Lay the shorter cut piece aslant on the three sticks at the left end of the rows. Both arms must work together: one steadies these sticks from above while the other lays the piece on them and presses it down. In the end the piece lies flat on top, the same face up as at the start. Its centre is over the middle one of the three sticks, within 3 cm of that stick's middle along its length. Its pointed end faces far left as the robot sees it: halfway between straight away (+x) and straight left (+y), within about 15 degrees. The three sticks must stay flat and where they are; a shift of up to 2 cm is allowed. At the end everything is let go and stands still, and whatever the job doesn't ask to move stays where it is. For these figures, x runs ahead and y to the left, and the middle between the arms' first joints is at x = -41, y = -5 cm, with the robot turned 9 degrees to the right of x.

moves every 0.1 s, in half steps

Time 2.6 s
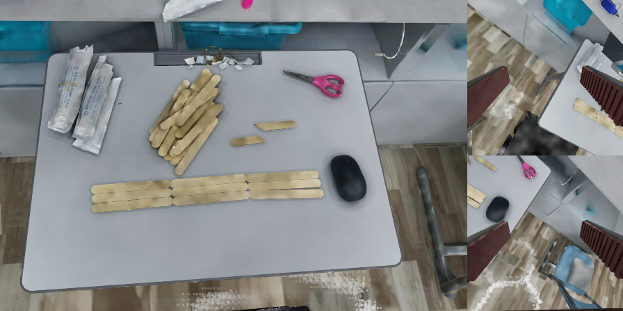C569 R606627304498582557577466553081e635615249 L386629285493584554576469557082e417616232

L502498506500504502500e498500500
L506498525501518512500e492502499
L516496547500536522500e486504499
L531498565500552528500e480504502
L548504580501566534500e474506502
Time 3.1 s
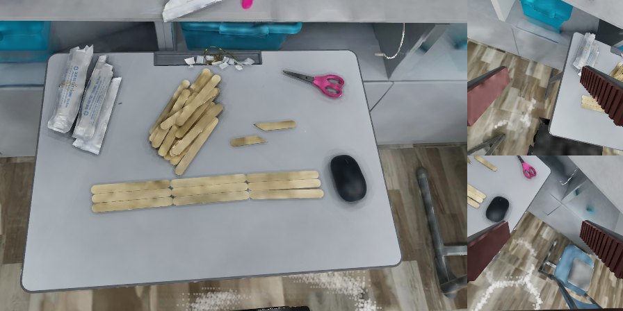C569 R606627304498582557577466553081e635615249 L392628298497582557595484528082e414617232

L568516584499576538500e472508502
L590536579497586538500e466506503
L609556569495592534500e462508501
L621578548494594530500e462506501
L625596522492592521500e462506499
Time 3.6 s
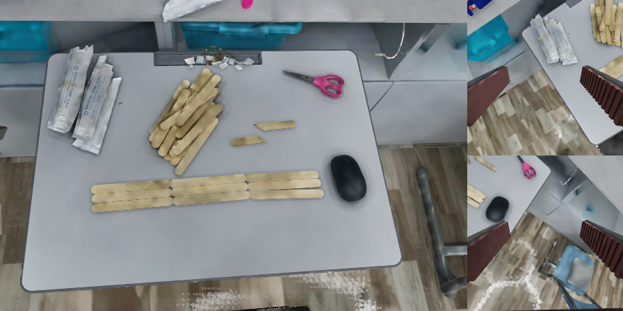C569 R606627304498582557577465553081e635615249 L417638315516584552588512454082e406618233

L621610496489588513500e460506499
L608616475489580507500e460504499
L594616455488570501500e462504497
L577612442486560497500e466502497
L559600441489550493500e468502497
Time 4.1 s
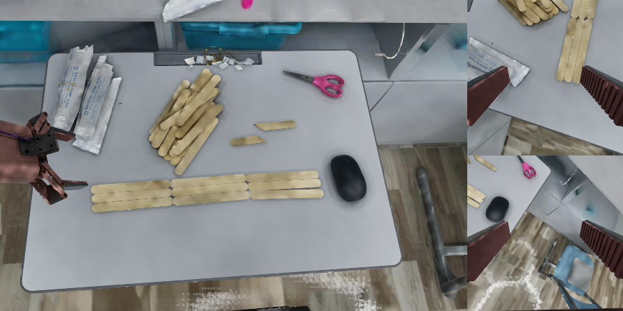C569 R606627304498582557577465553081e635615249 L446667309541588523533509406082e396619232

L542584445491538491500e472502498
L526566454491526493500e480500498
L517550463492518495500e486500499
L506530478496508498500e490502497
L501514490e494502498
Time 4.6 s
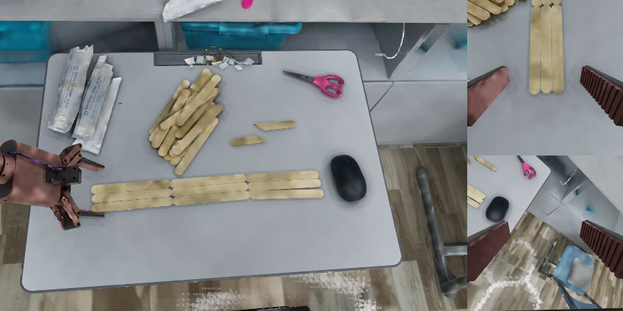C569 R606627304498582557577465553081e635615249 L454682298551586507511501401082e392619232

L498506496
L498502498
L498502498
L498504498
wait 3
R496500504500502502500e496502500
R483504517499506510500e488506499
R467508532498510520500e478510498
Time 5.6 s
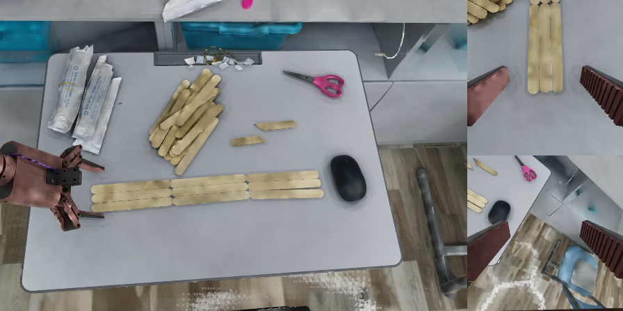C569 R604627307495582557581470551081e633616249 L454683298550586507511501401082e391619232

R454514545496516528500e466514497
R443524558493520532500e456516498
R434536567491524533500e446518496
R428550569489528533500e438518495
R420568570488530529500e432518493
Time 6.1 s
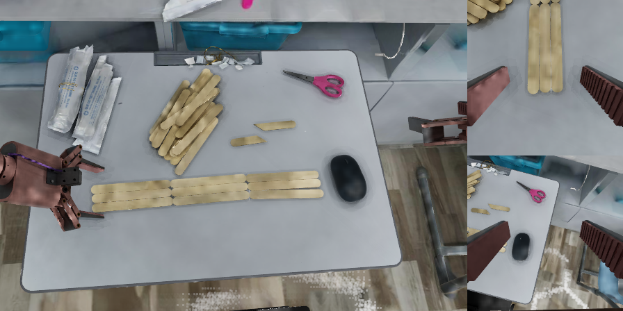C569 R590635322484582554594496533081e621620248 L454683298550586507511501401082e391619232

R413584563486528523500e427514490
R405596555487526517500e423510488
R398604544489522509500e423508486
R393606530494516502500e423504484
R386602517498512498500e425500482
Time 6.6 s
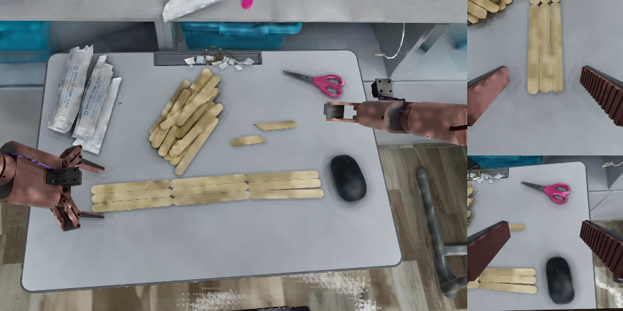C569 R562664338487585551599510508081e600622244 L454683298550586507511501401082e391619232

R383592505502504494500e429496480
R382578495507498491500e433494481
R385564487509494491500e439492481
R395546488513488493500e447490482
R405534482512486495500e457492483
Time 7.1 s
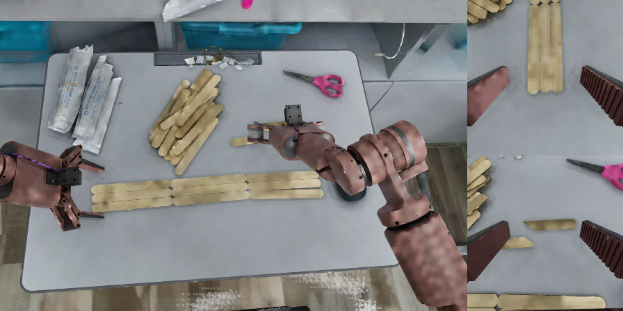C569 R533681336491581558599502512081e584621239 L454683298550586507511501401082e391619232

R417526479510488495500e465492487
R437516485508490497500e473492492
R463508491504494498500e484494495
R488502495e494498498
hold
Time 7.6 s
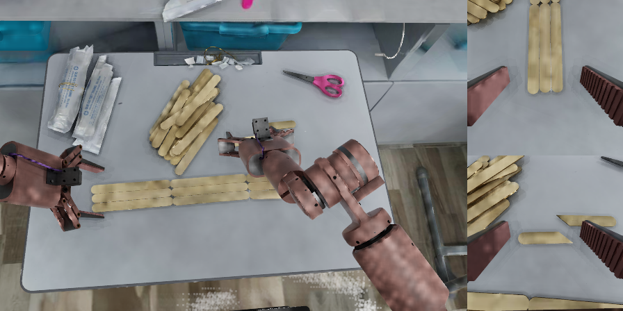C569 R522684334489578561598500518081e579619238 L454683298550586507511501401082e391619232

hold
hold
hold
R500502500500498498460 L500500498500500500460
R498502498502498498460 L502502496500500500460
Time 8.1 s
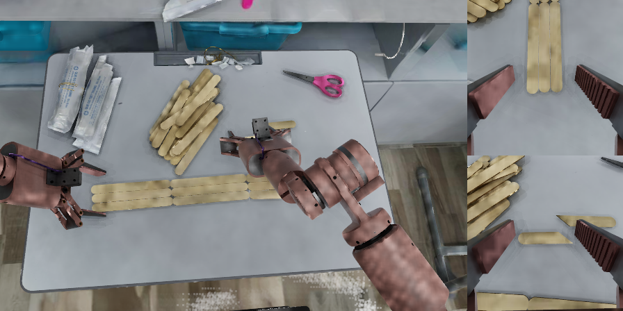C569 R522684334489578562598499518063e579619238 L454683298550586506511501401064e391619232

R498502498502500500464 L500504496500500500460
R498502498500500500483 L500502496500500500460
R498502498 L502502496500500500471
L502502496500500500484
R498502498 L502502496
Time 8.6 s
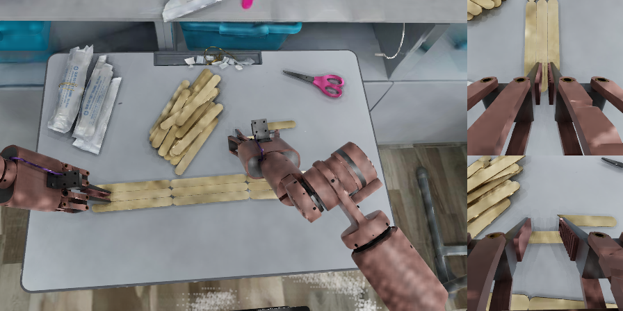C569 R522684334489578562598499518036e579620237 L454684297550586506511501401007e391620231

L502502496
R498502498 L502502496
R498502498 L502502496
R498502496 L502502496
L502502496
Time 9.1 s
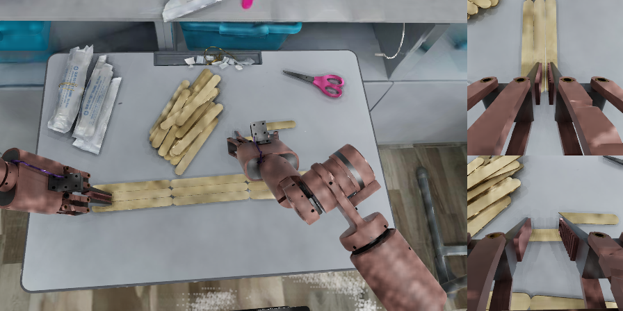C569 R522685333489578562598499518036e578620237 L455684296550586506511501401007e391621230

hold
L500502498
hold
L500502500
L500504500
L500504500
L500504498
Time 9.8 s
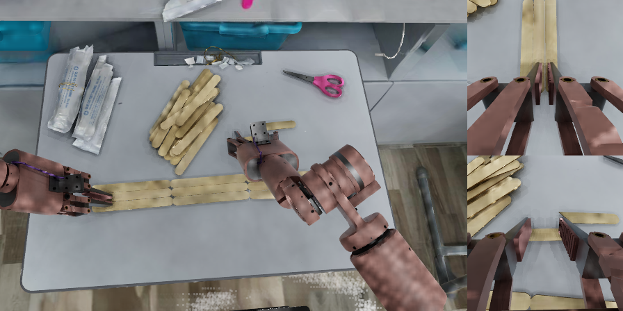C569 R522685333489578562598499518036e578620237 L455685296550586506511501401007e391621230

L502504498
hold
L500502500
L500504500
L500500500
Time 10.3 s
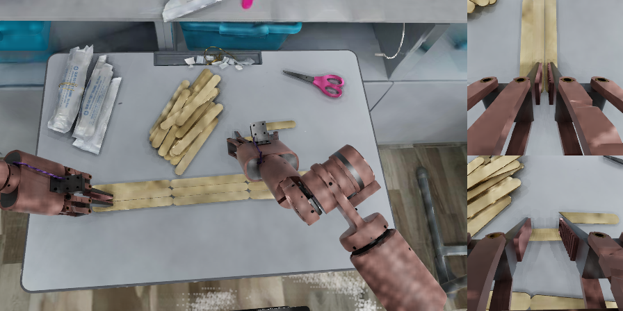C569 R522685333489578562598499519036e578620237 L455686296550586507511501401007e391621230

L500500500
L500500500
L500496498
L498496498
hold
hold
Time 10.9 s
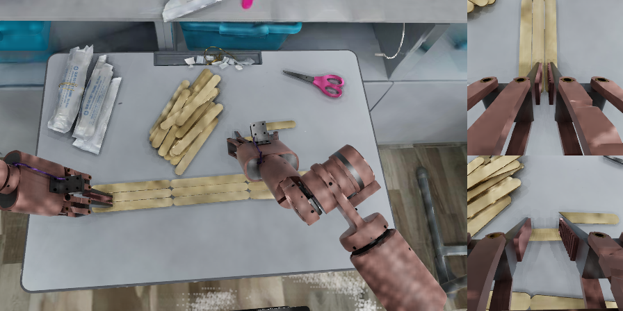C569 R522685333489578562598499518036e578620237 L455686296550586506511501401007e391621230

L500502500
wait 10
L502502500
hold
hold
hold
hold
hold
R500502500
R500504500
R500504500
R500504500
R500504500
R500504500
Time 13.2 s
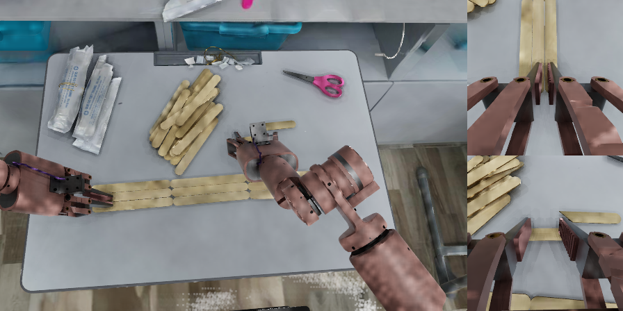C569 R521686333489578562598499519036e578620237 L455686296550586507511501401007e391621230

R500504500
R500504500
R500504500
R500500500
hold
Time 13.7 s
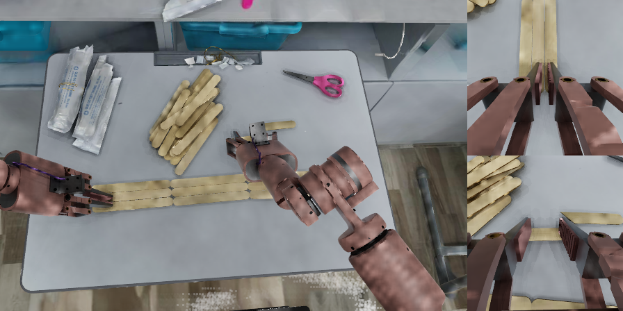C569 R521686333489577562598499519036e579620237 L455686296550586507511501401007e391621230

hold
hold
R500504500
R500504500
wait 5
R506502496500484500500
R515504493500468500500
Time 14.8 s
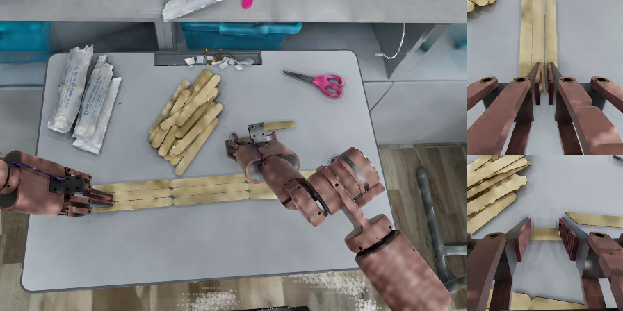C569 R521686332483577561596499528036e583621237 L455686296550586507511501401007e391621230

R525506492500464500500
R523504492500464500500
R525504492500464498500
R525502494500464498500
R525504494500464498500
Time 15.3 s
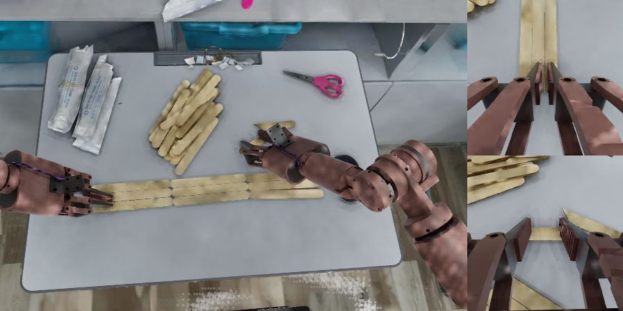C569 R525686330462577552581500559036e603624241 L455686296550586507511501401007e391621230

R525504494500464500500
R525502494500464500500
R527502494500466498500
R527504494500466498500
R521502492500466500500
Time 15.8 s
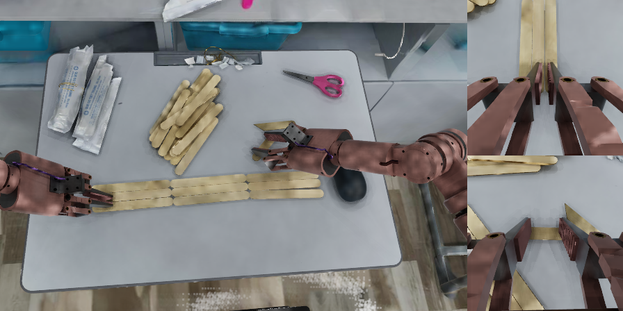C569 R530686328447577536556499583036e615619247 L455686296550586507511501401007e391621230

R514502495500480500500
R512502497498482500500
R515502493500476498500
R514500495500478500500
R512502495500478500500
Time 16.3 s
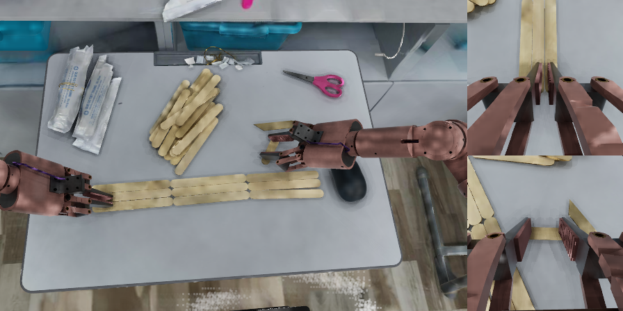C569 R532686326441577526539499592036e617616250 L455686296550586507511501401007e391621230

R512502497500480500500
R510500497500482500500
R510502497500484500500
R506502498500490498500
R502490498
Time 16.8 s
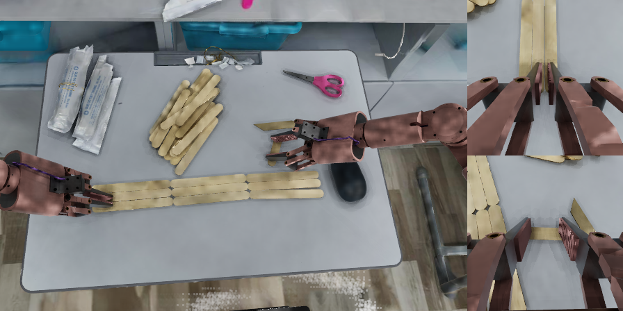C569 R535686326439577517525499597036e615613253 L455686296550586507511501401007e391621230

R500478498
R502484500500516502485
R504492502500532502485
R506504498502534502490
R502502500502534502500
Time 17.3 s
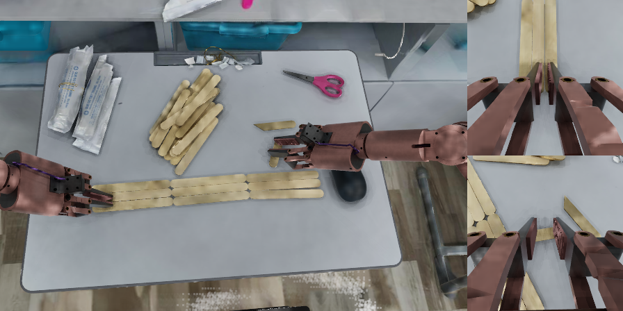C569 R536684326443577530546500589021e621618248 L455686296550586507511501401007e391621230

R502502498502534500500
R500500500504534500500
R500502498502534502500
R500500498502534502500
R498500500502534502500
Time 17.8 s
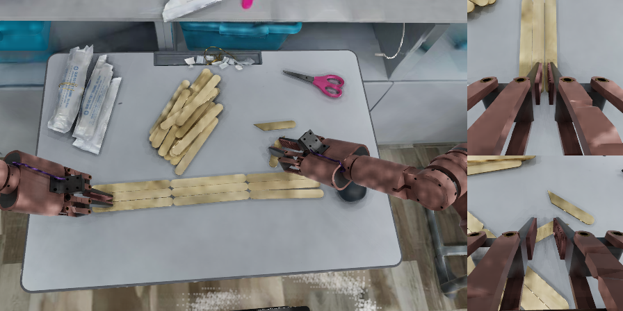C569 R537684327456575549573499568021e620624240 L455686296550586507511501401007e391621230

R498500500502534502500
R498498498502534502500
R496498498502534502500
R496500498502534502500
R496500498502534502500
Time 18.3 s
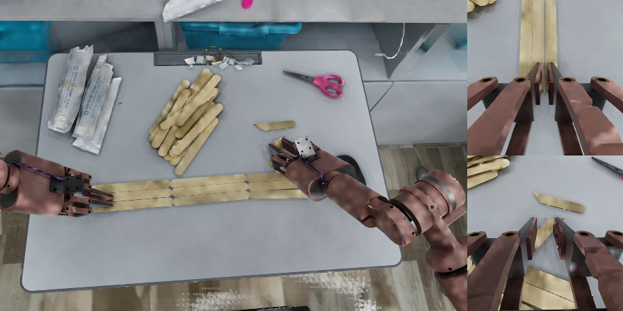C569 R538684327474574563592499540021e606630230 L455686296550586507511501401007e391621230

R498500500502536500500
R496498498502534502500
R496498498502534502500
R496500498502536500500
R494500498502536500500
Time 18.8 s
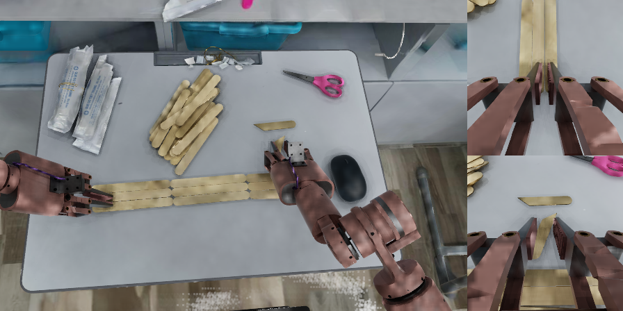C569 R538685327497572569600498506021e587630223 L455686296550586507511501401007e391621230

R494498498502534500500
R496498498502534500500
R496498500502534500500
R494498500502534502500
R494498500502536500500
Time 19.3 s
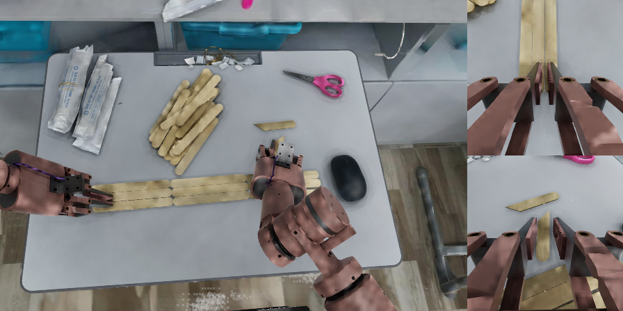C569 R539685327518570569597499476021e569622223 L455686296550586507511501401007e391621230

R494496500500518500500
R494494502e497492512
hold
hold
hold
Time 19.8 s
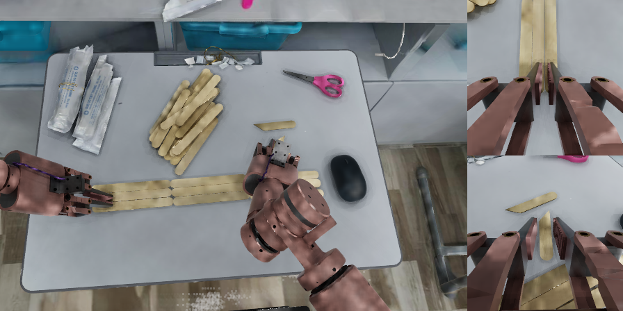C569 R538684327523570567595499468021e565618226 L455686296550586507511501401007e391621230

hold
R500500502500498500500e502502500
R502500504500492500500e512512495
R504500504500492500500e517516493
R504502500e508508497
hold
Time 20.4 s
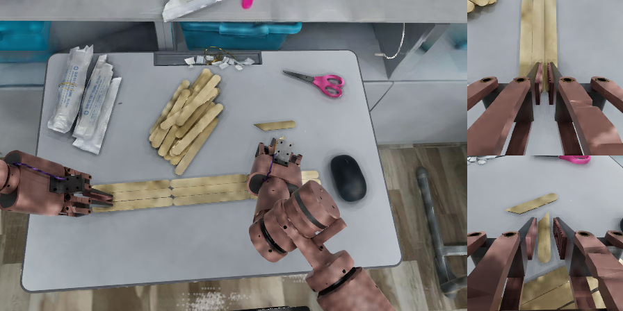C569 R539684327521571568596499471021e567620225 L455686296550586507511501401007e391621230

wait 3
R498502500
R498504502
R500504502
R498504500
R498504500
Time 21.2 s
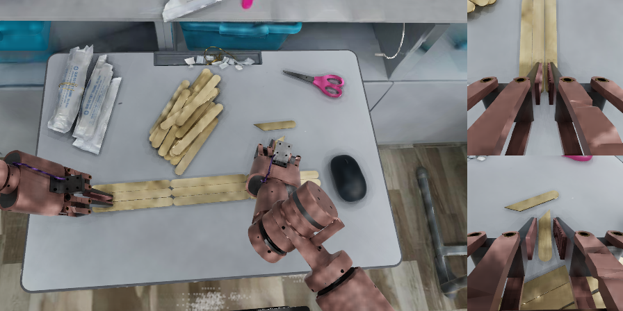C569 R538685327521571568596499472021e567620225 L455686296550586507511501401007e391621230

hold
R500502502e509500513
R500504500e511500513
R502504502
hold
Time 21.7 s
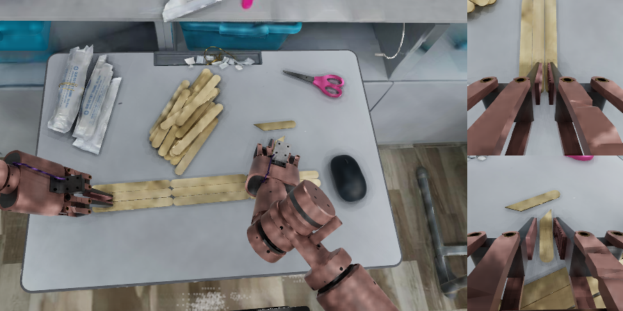C569 R538686327520571568596499472021e568619227 L455686296550586507511501401007e391621230

R500500500
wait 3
R500502500500500500492
R500504500500500500492
R500502500500500500494
hold
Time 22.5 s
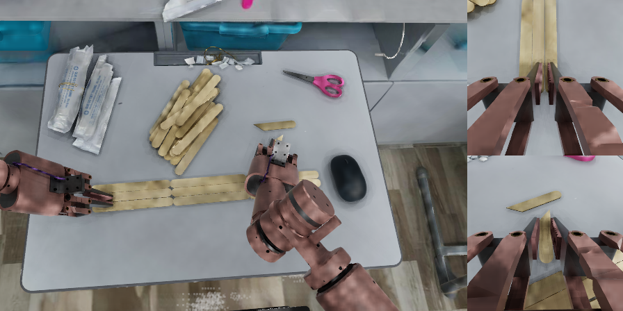C569 R537686328520570568596500472014e568619227 L455686296550586507511501401007e391621230

hold
hold
R500502500
R500504500
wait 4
R502500500500500500495
R502502500500500500495
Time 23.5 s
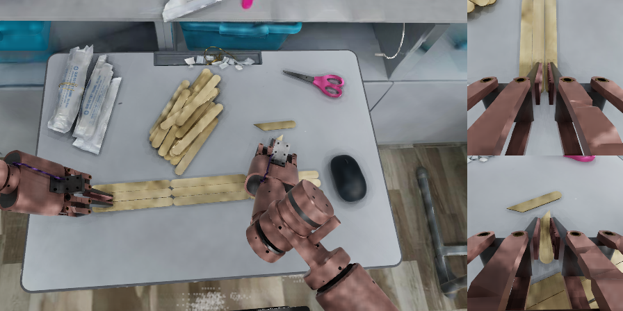C569 R538686328520570569596500472011e568619227 L455686296550586507511501401007e391621230

R500502498500500500494
R500500498500500500495
R500502500500500500495
R500502500500500500495
R500500500500500500505
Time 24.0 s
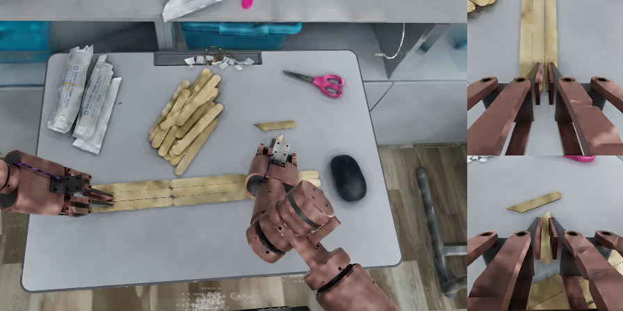C569 R538686328520570569596500472009e568619227 L455686296550586507511501401007e391621230

hold
hold
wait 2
R500502498498500500509
R500500498
R500486500
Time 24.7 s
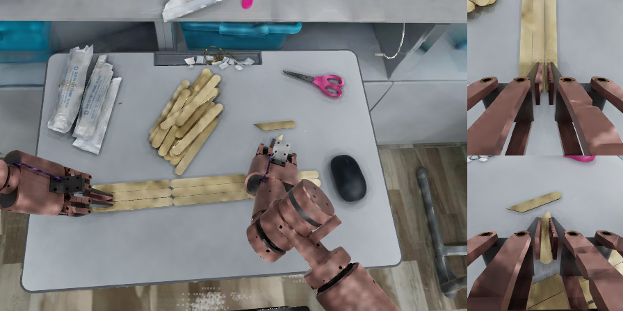C569 R538685328520570568596500472009e568619227 L455686296550586507511501401007e391621230

R500476500
R500458500
R500444500
R498440502
R498440502
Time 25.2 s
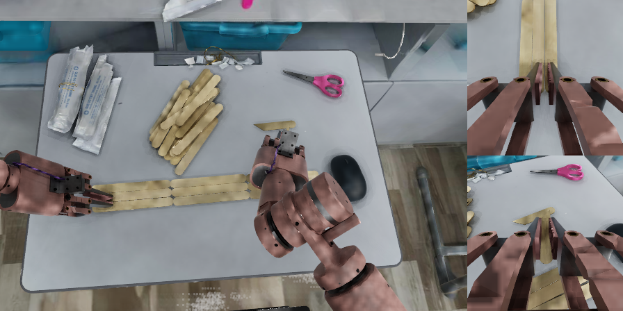C569 R539674328521571568596499472009e568619227 L455686296550586507511501401007e391621230

R498464500e505498510
R498490500e507500509
hold
hold
hold
R492500501500496500500e500500500
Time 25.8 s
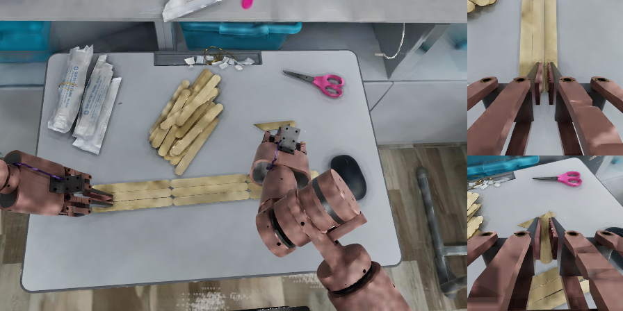C569 R538671327520571568596499472009e569619228 L455686296550586507511501401007e391621230

R470504500500488500500e502500504
R440508497498478500500e503498508
R412510493496466500500e503494512
R393512485496458502500e507494515
R383514477496452502500e509494519
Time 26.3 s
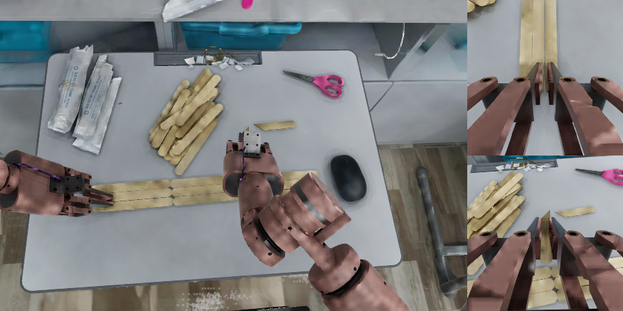C569 R516674325499573568600500502009e570618231 L455686296550586507511501401007e391621230

R376518466496446500500e508492523
R379518458496446500500e508488525
R380520448498444500500e508486527
R392520443498444500500e512486527
R406520440498448500500e512484529
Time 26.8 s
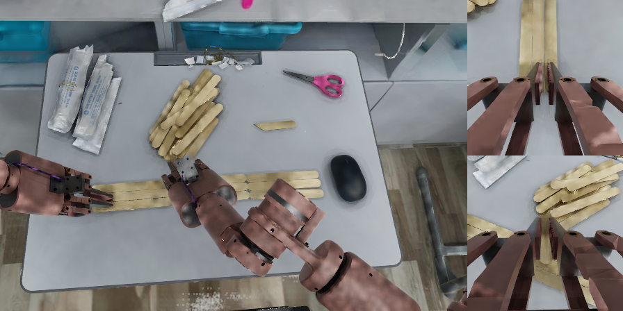C569 R484679311465575556585501552009e573615238 L455686296550586507511501401007e391621230

R422518444500454502500e512484529
R440518451502458502500e512484527
R455516462502464502500e512482527
R470510478504470500500e510482527
R479508488504476500500e510482525
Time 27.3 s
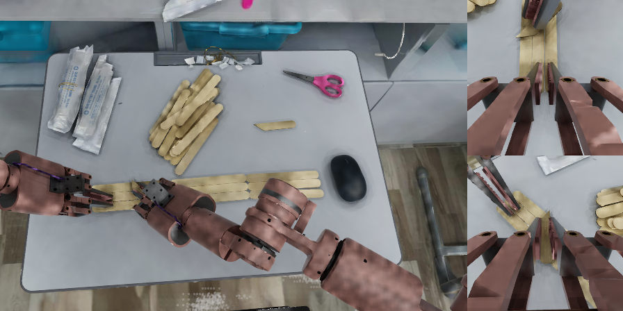C569 R469683300446574541562501579009e576610245 L455686296550586507511501401007e391621230

R486504497504482502500e508484521
R492502503504486502500e511486519
R497502508504488502500e509488515
R501500508504492502500e507492511
R504500506e504496506
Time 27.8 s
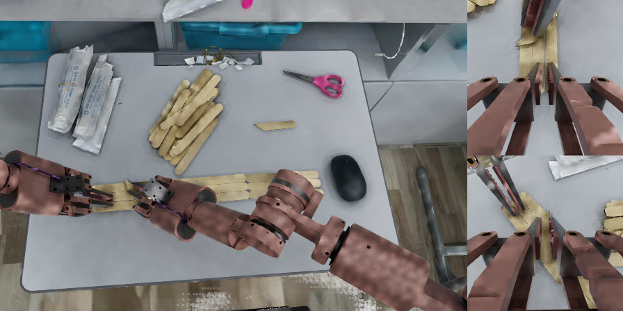C569 R468683301440571537553500585009e578607249 L455686296550586507511501401007e391621230

Re500496502
hold
hold
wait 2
R498502500
R496502500
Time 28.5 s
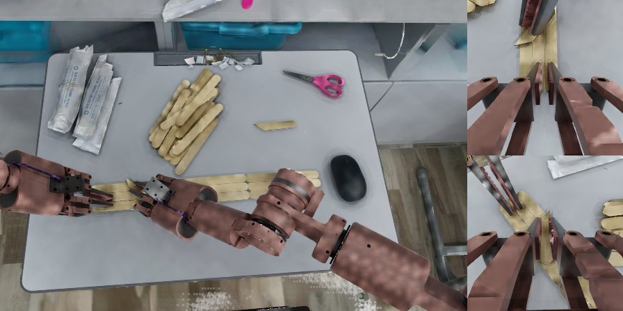C569 R468684302441571537553500585009e578607249 L455686296550586507511501401007e391621230

R494502500
R494502500
R496502500
R496502500
hold
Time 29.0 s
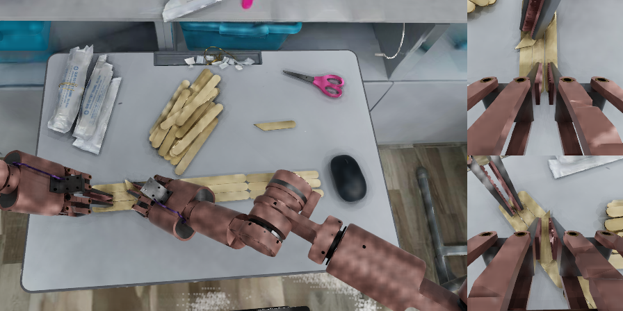C569 R467684301441571537553499585009e576607248 L455686296550586507511501401007e391621230

R496500498
R496500500
R494502500
R494502500
R496502498
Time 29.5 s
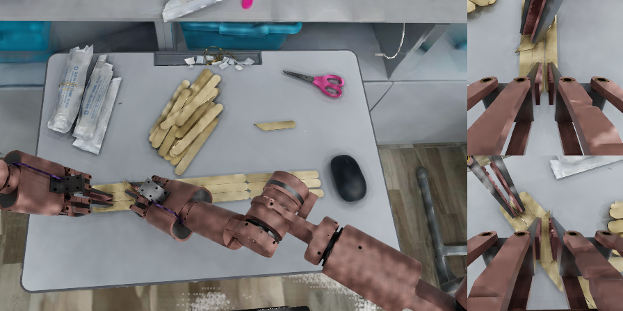C569 R466685301441571537553499585009e575606248 L455686296550586507511501401007e391621230

R496502498
R496502500
R496502500
R496502500
R498502500
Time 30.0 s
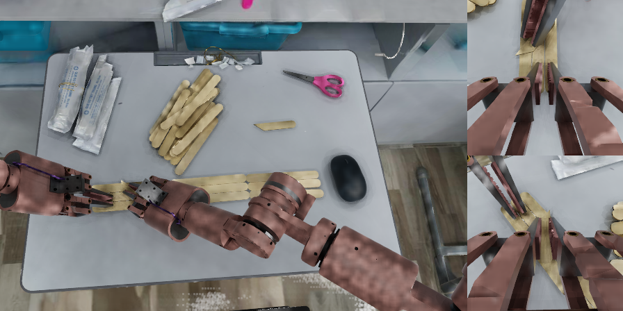C569 R465685301440571537553499585009e574606247 L455686296550586507511501401007e391621230

R500504500
R500504500
R500500500
hold
hold
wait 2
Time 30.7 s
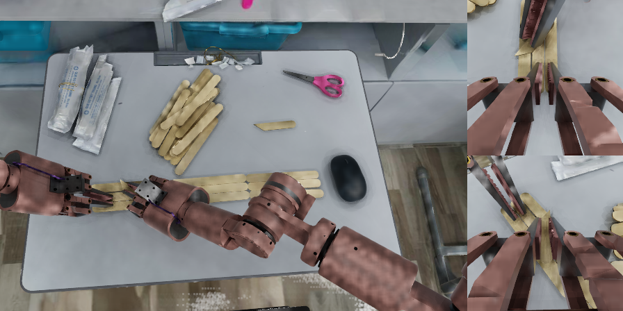C569 R465685301440571537553499585009e573606247 L455686296550586507511501401007e391621230

R500500500500500500514
R500500500500500500507
hold
hold
R500494500
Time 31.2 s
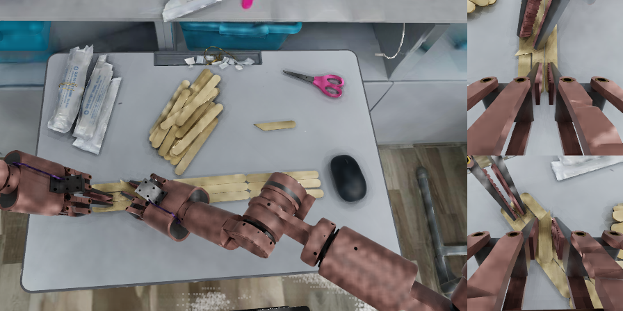C569 R465685301440571537553500585017e573606247 L455686296550586507511501401007e391621230

R500488500
R500492500500500500488
R500498502500500500488
R500500500500500500494
hold
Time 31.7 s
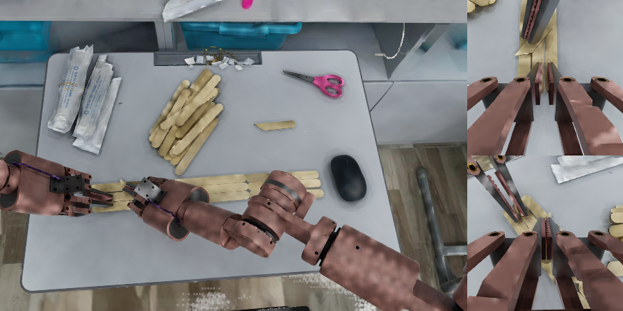C569 R465683301440571537553500585001e574606248 L455686296550586507511501401007e391621230

R500500500500500500505
R500500500500500500505
R500502500
R500504500
hold
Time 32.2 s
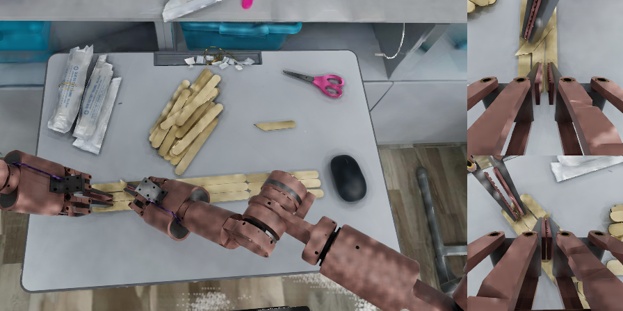C569 R465684301441571537553499585001e574606248 L455686296550586507511501401007e391621230

R500504500
R500504500
hold
R500504500
R500506500
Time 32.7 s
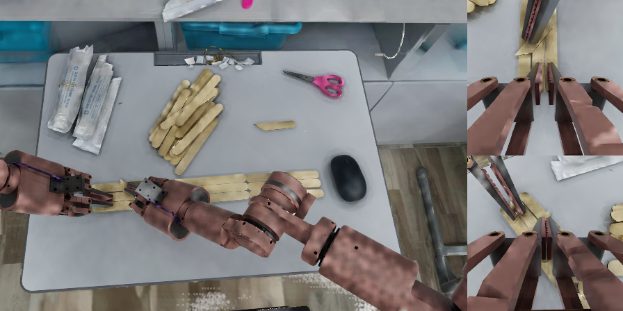C569 R465685302440571537553499585001e573606247 L455686296550586507511501401007e391621230

hold
R500502500
R500504500
hold
hold
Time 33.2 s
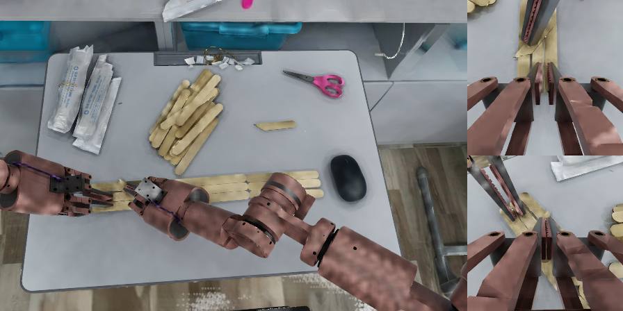C569 R465685302440571538553499585001e573606247 L455686296550586507511501401007e391621230

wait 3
R500490500 L500498500
R500480500 L500494500
R500456500 L500476500
R500436502 L500458500
R510414501502500500540 L492432499500500500540
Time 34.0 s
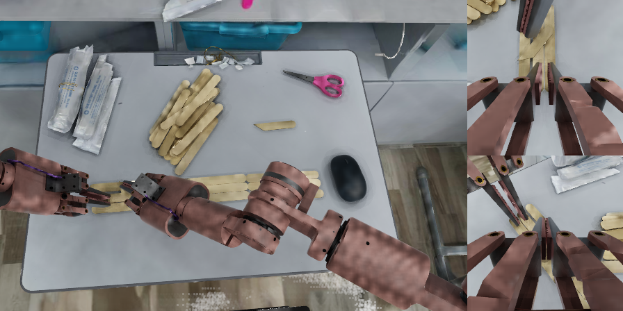C569 R465677301440571537553500585001e576605250 L455682295550587506511501401007e391621230

R522402496502500500540 L484412499500500500540
R531402494502498500540 L476406500502500500540
R537404493502500500540 L468406495502500500540
R522444500502500502537 L480446498502500500532
R506484502502500502523 L494484504502500500518
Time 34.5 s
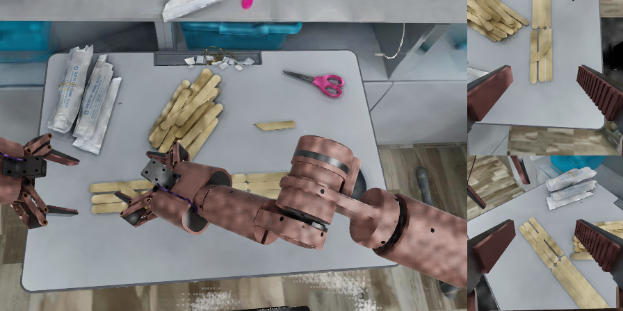C569 R471654299440570538553499585072e586599259 L449660294550586507511502401077e387616235

R502500500500500500509 L500498500500500500505
hold
hold
hold
hold
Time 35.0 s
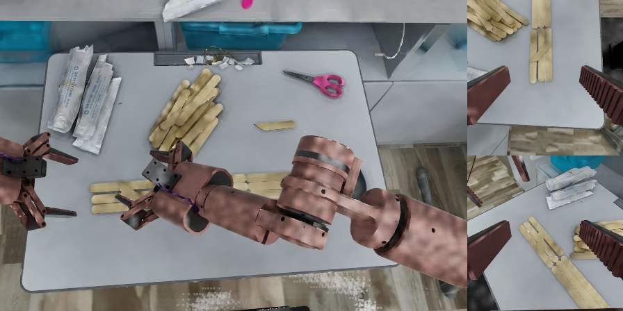C569 R472655299440570538553500585080e587599259 L449660294550586507511501401081e387616235

hold
hold
hold
hold
hold
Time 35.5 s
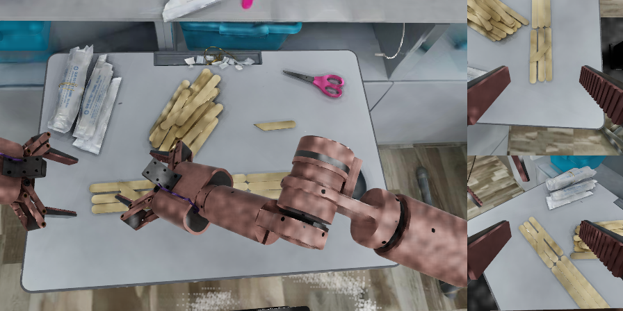C569 R472655299440570538553500585080e587599259 L449660294550586507511501401081e387616235

hold
hold
hold
hold
hold
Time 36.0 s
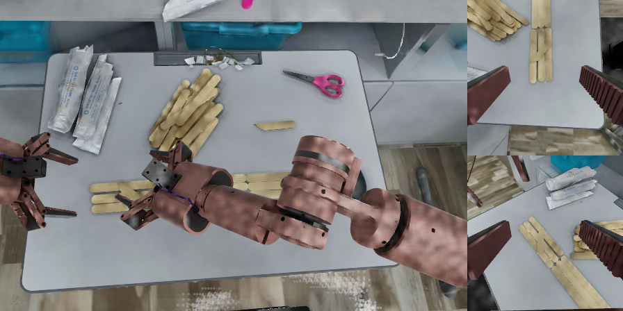C569 R472655299440570538553500585080e587599259 L449660294550586507511501401081e387616235

done
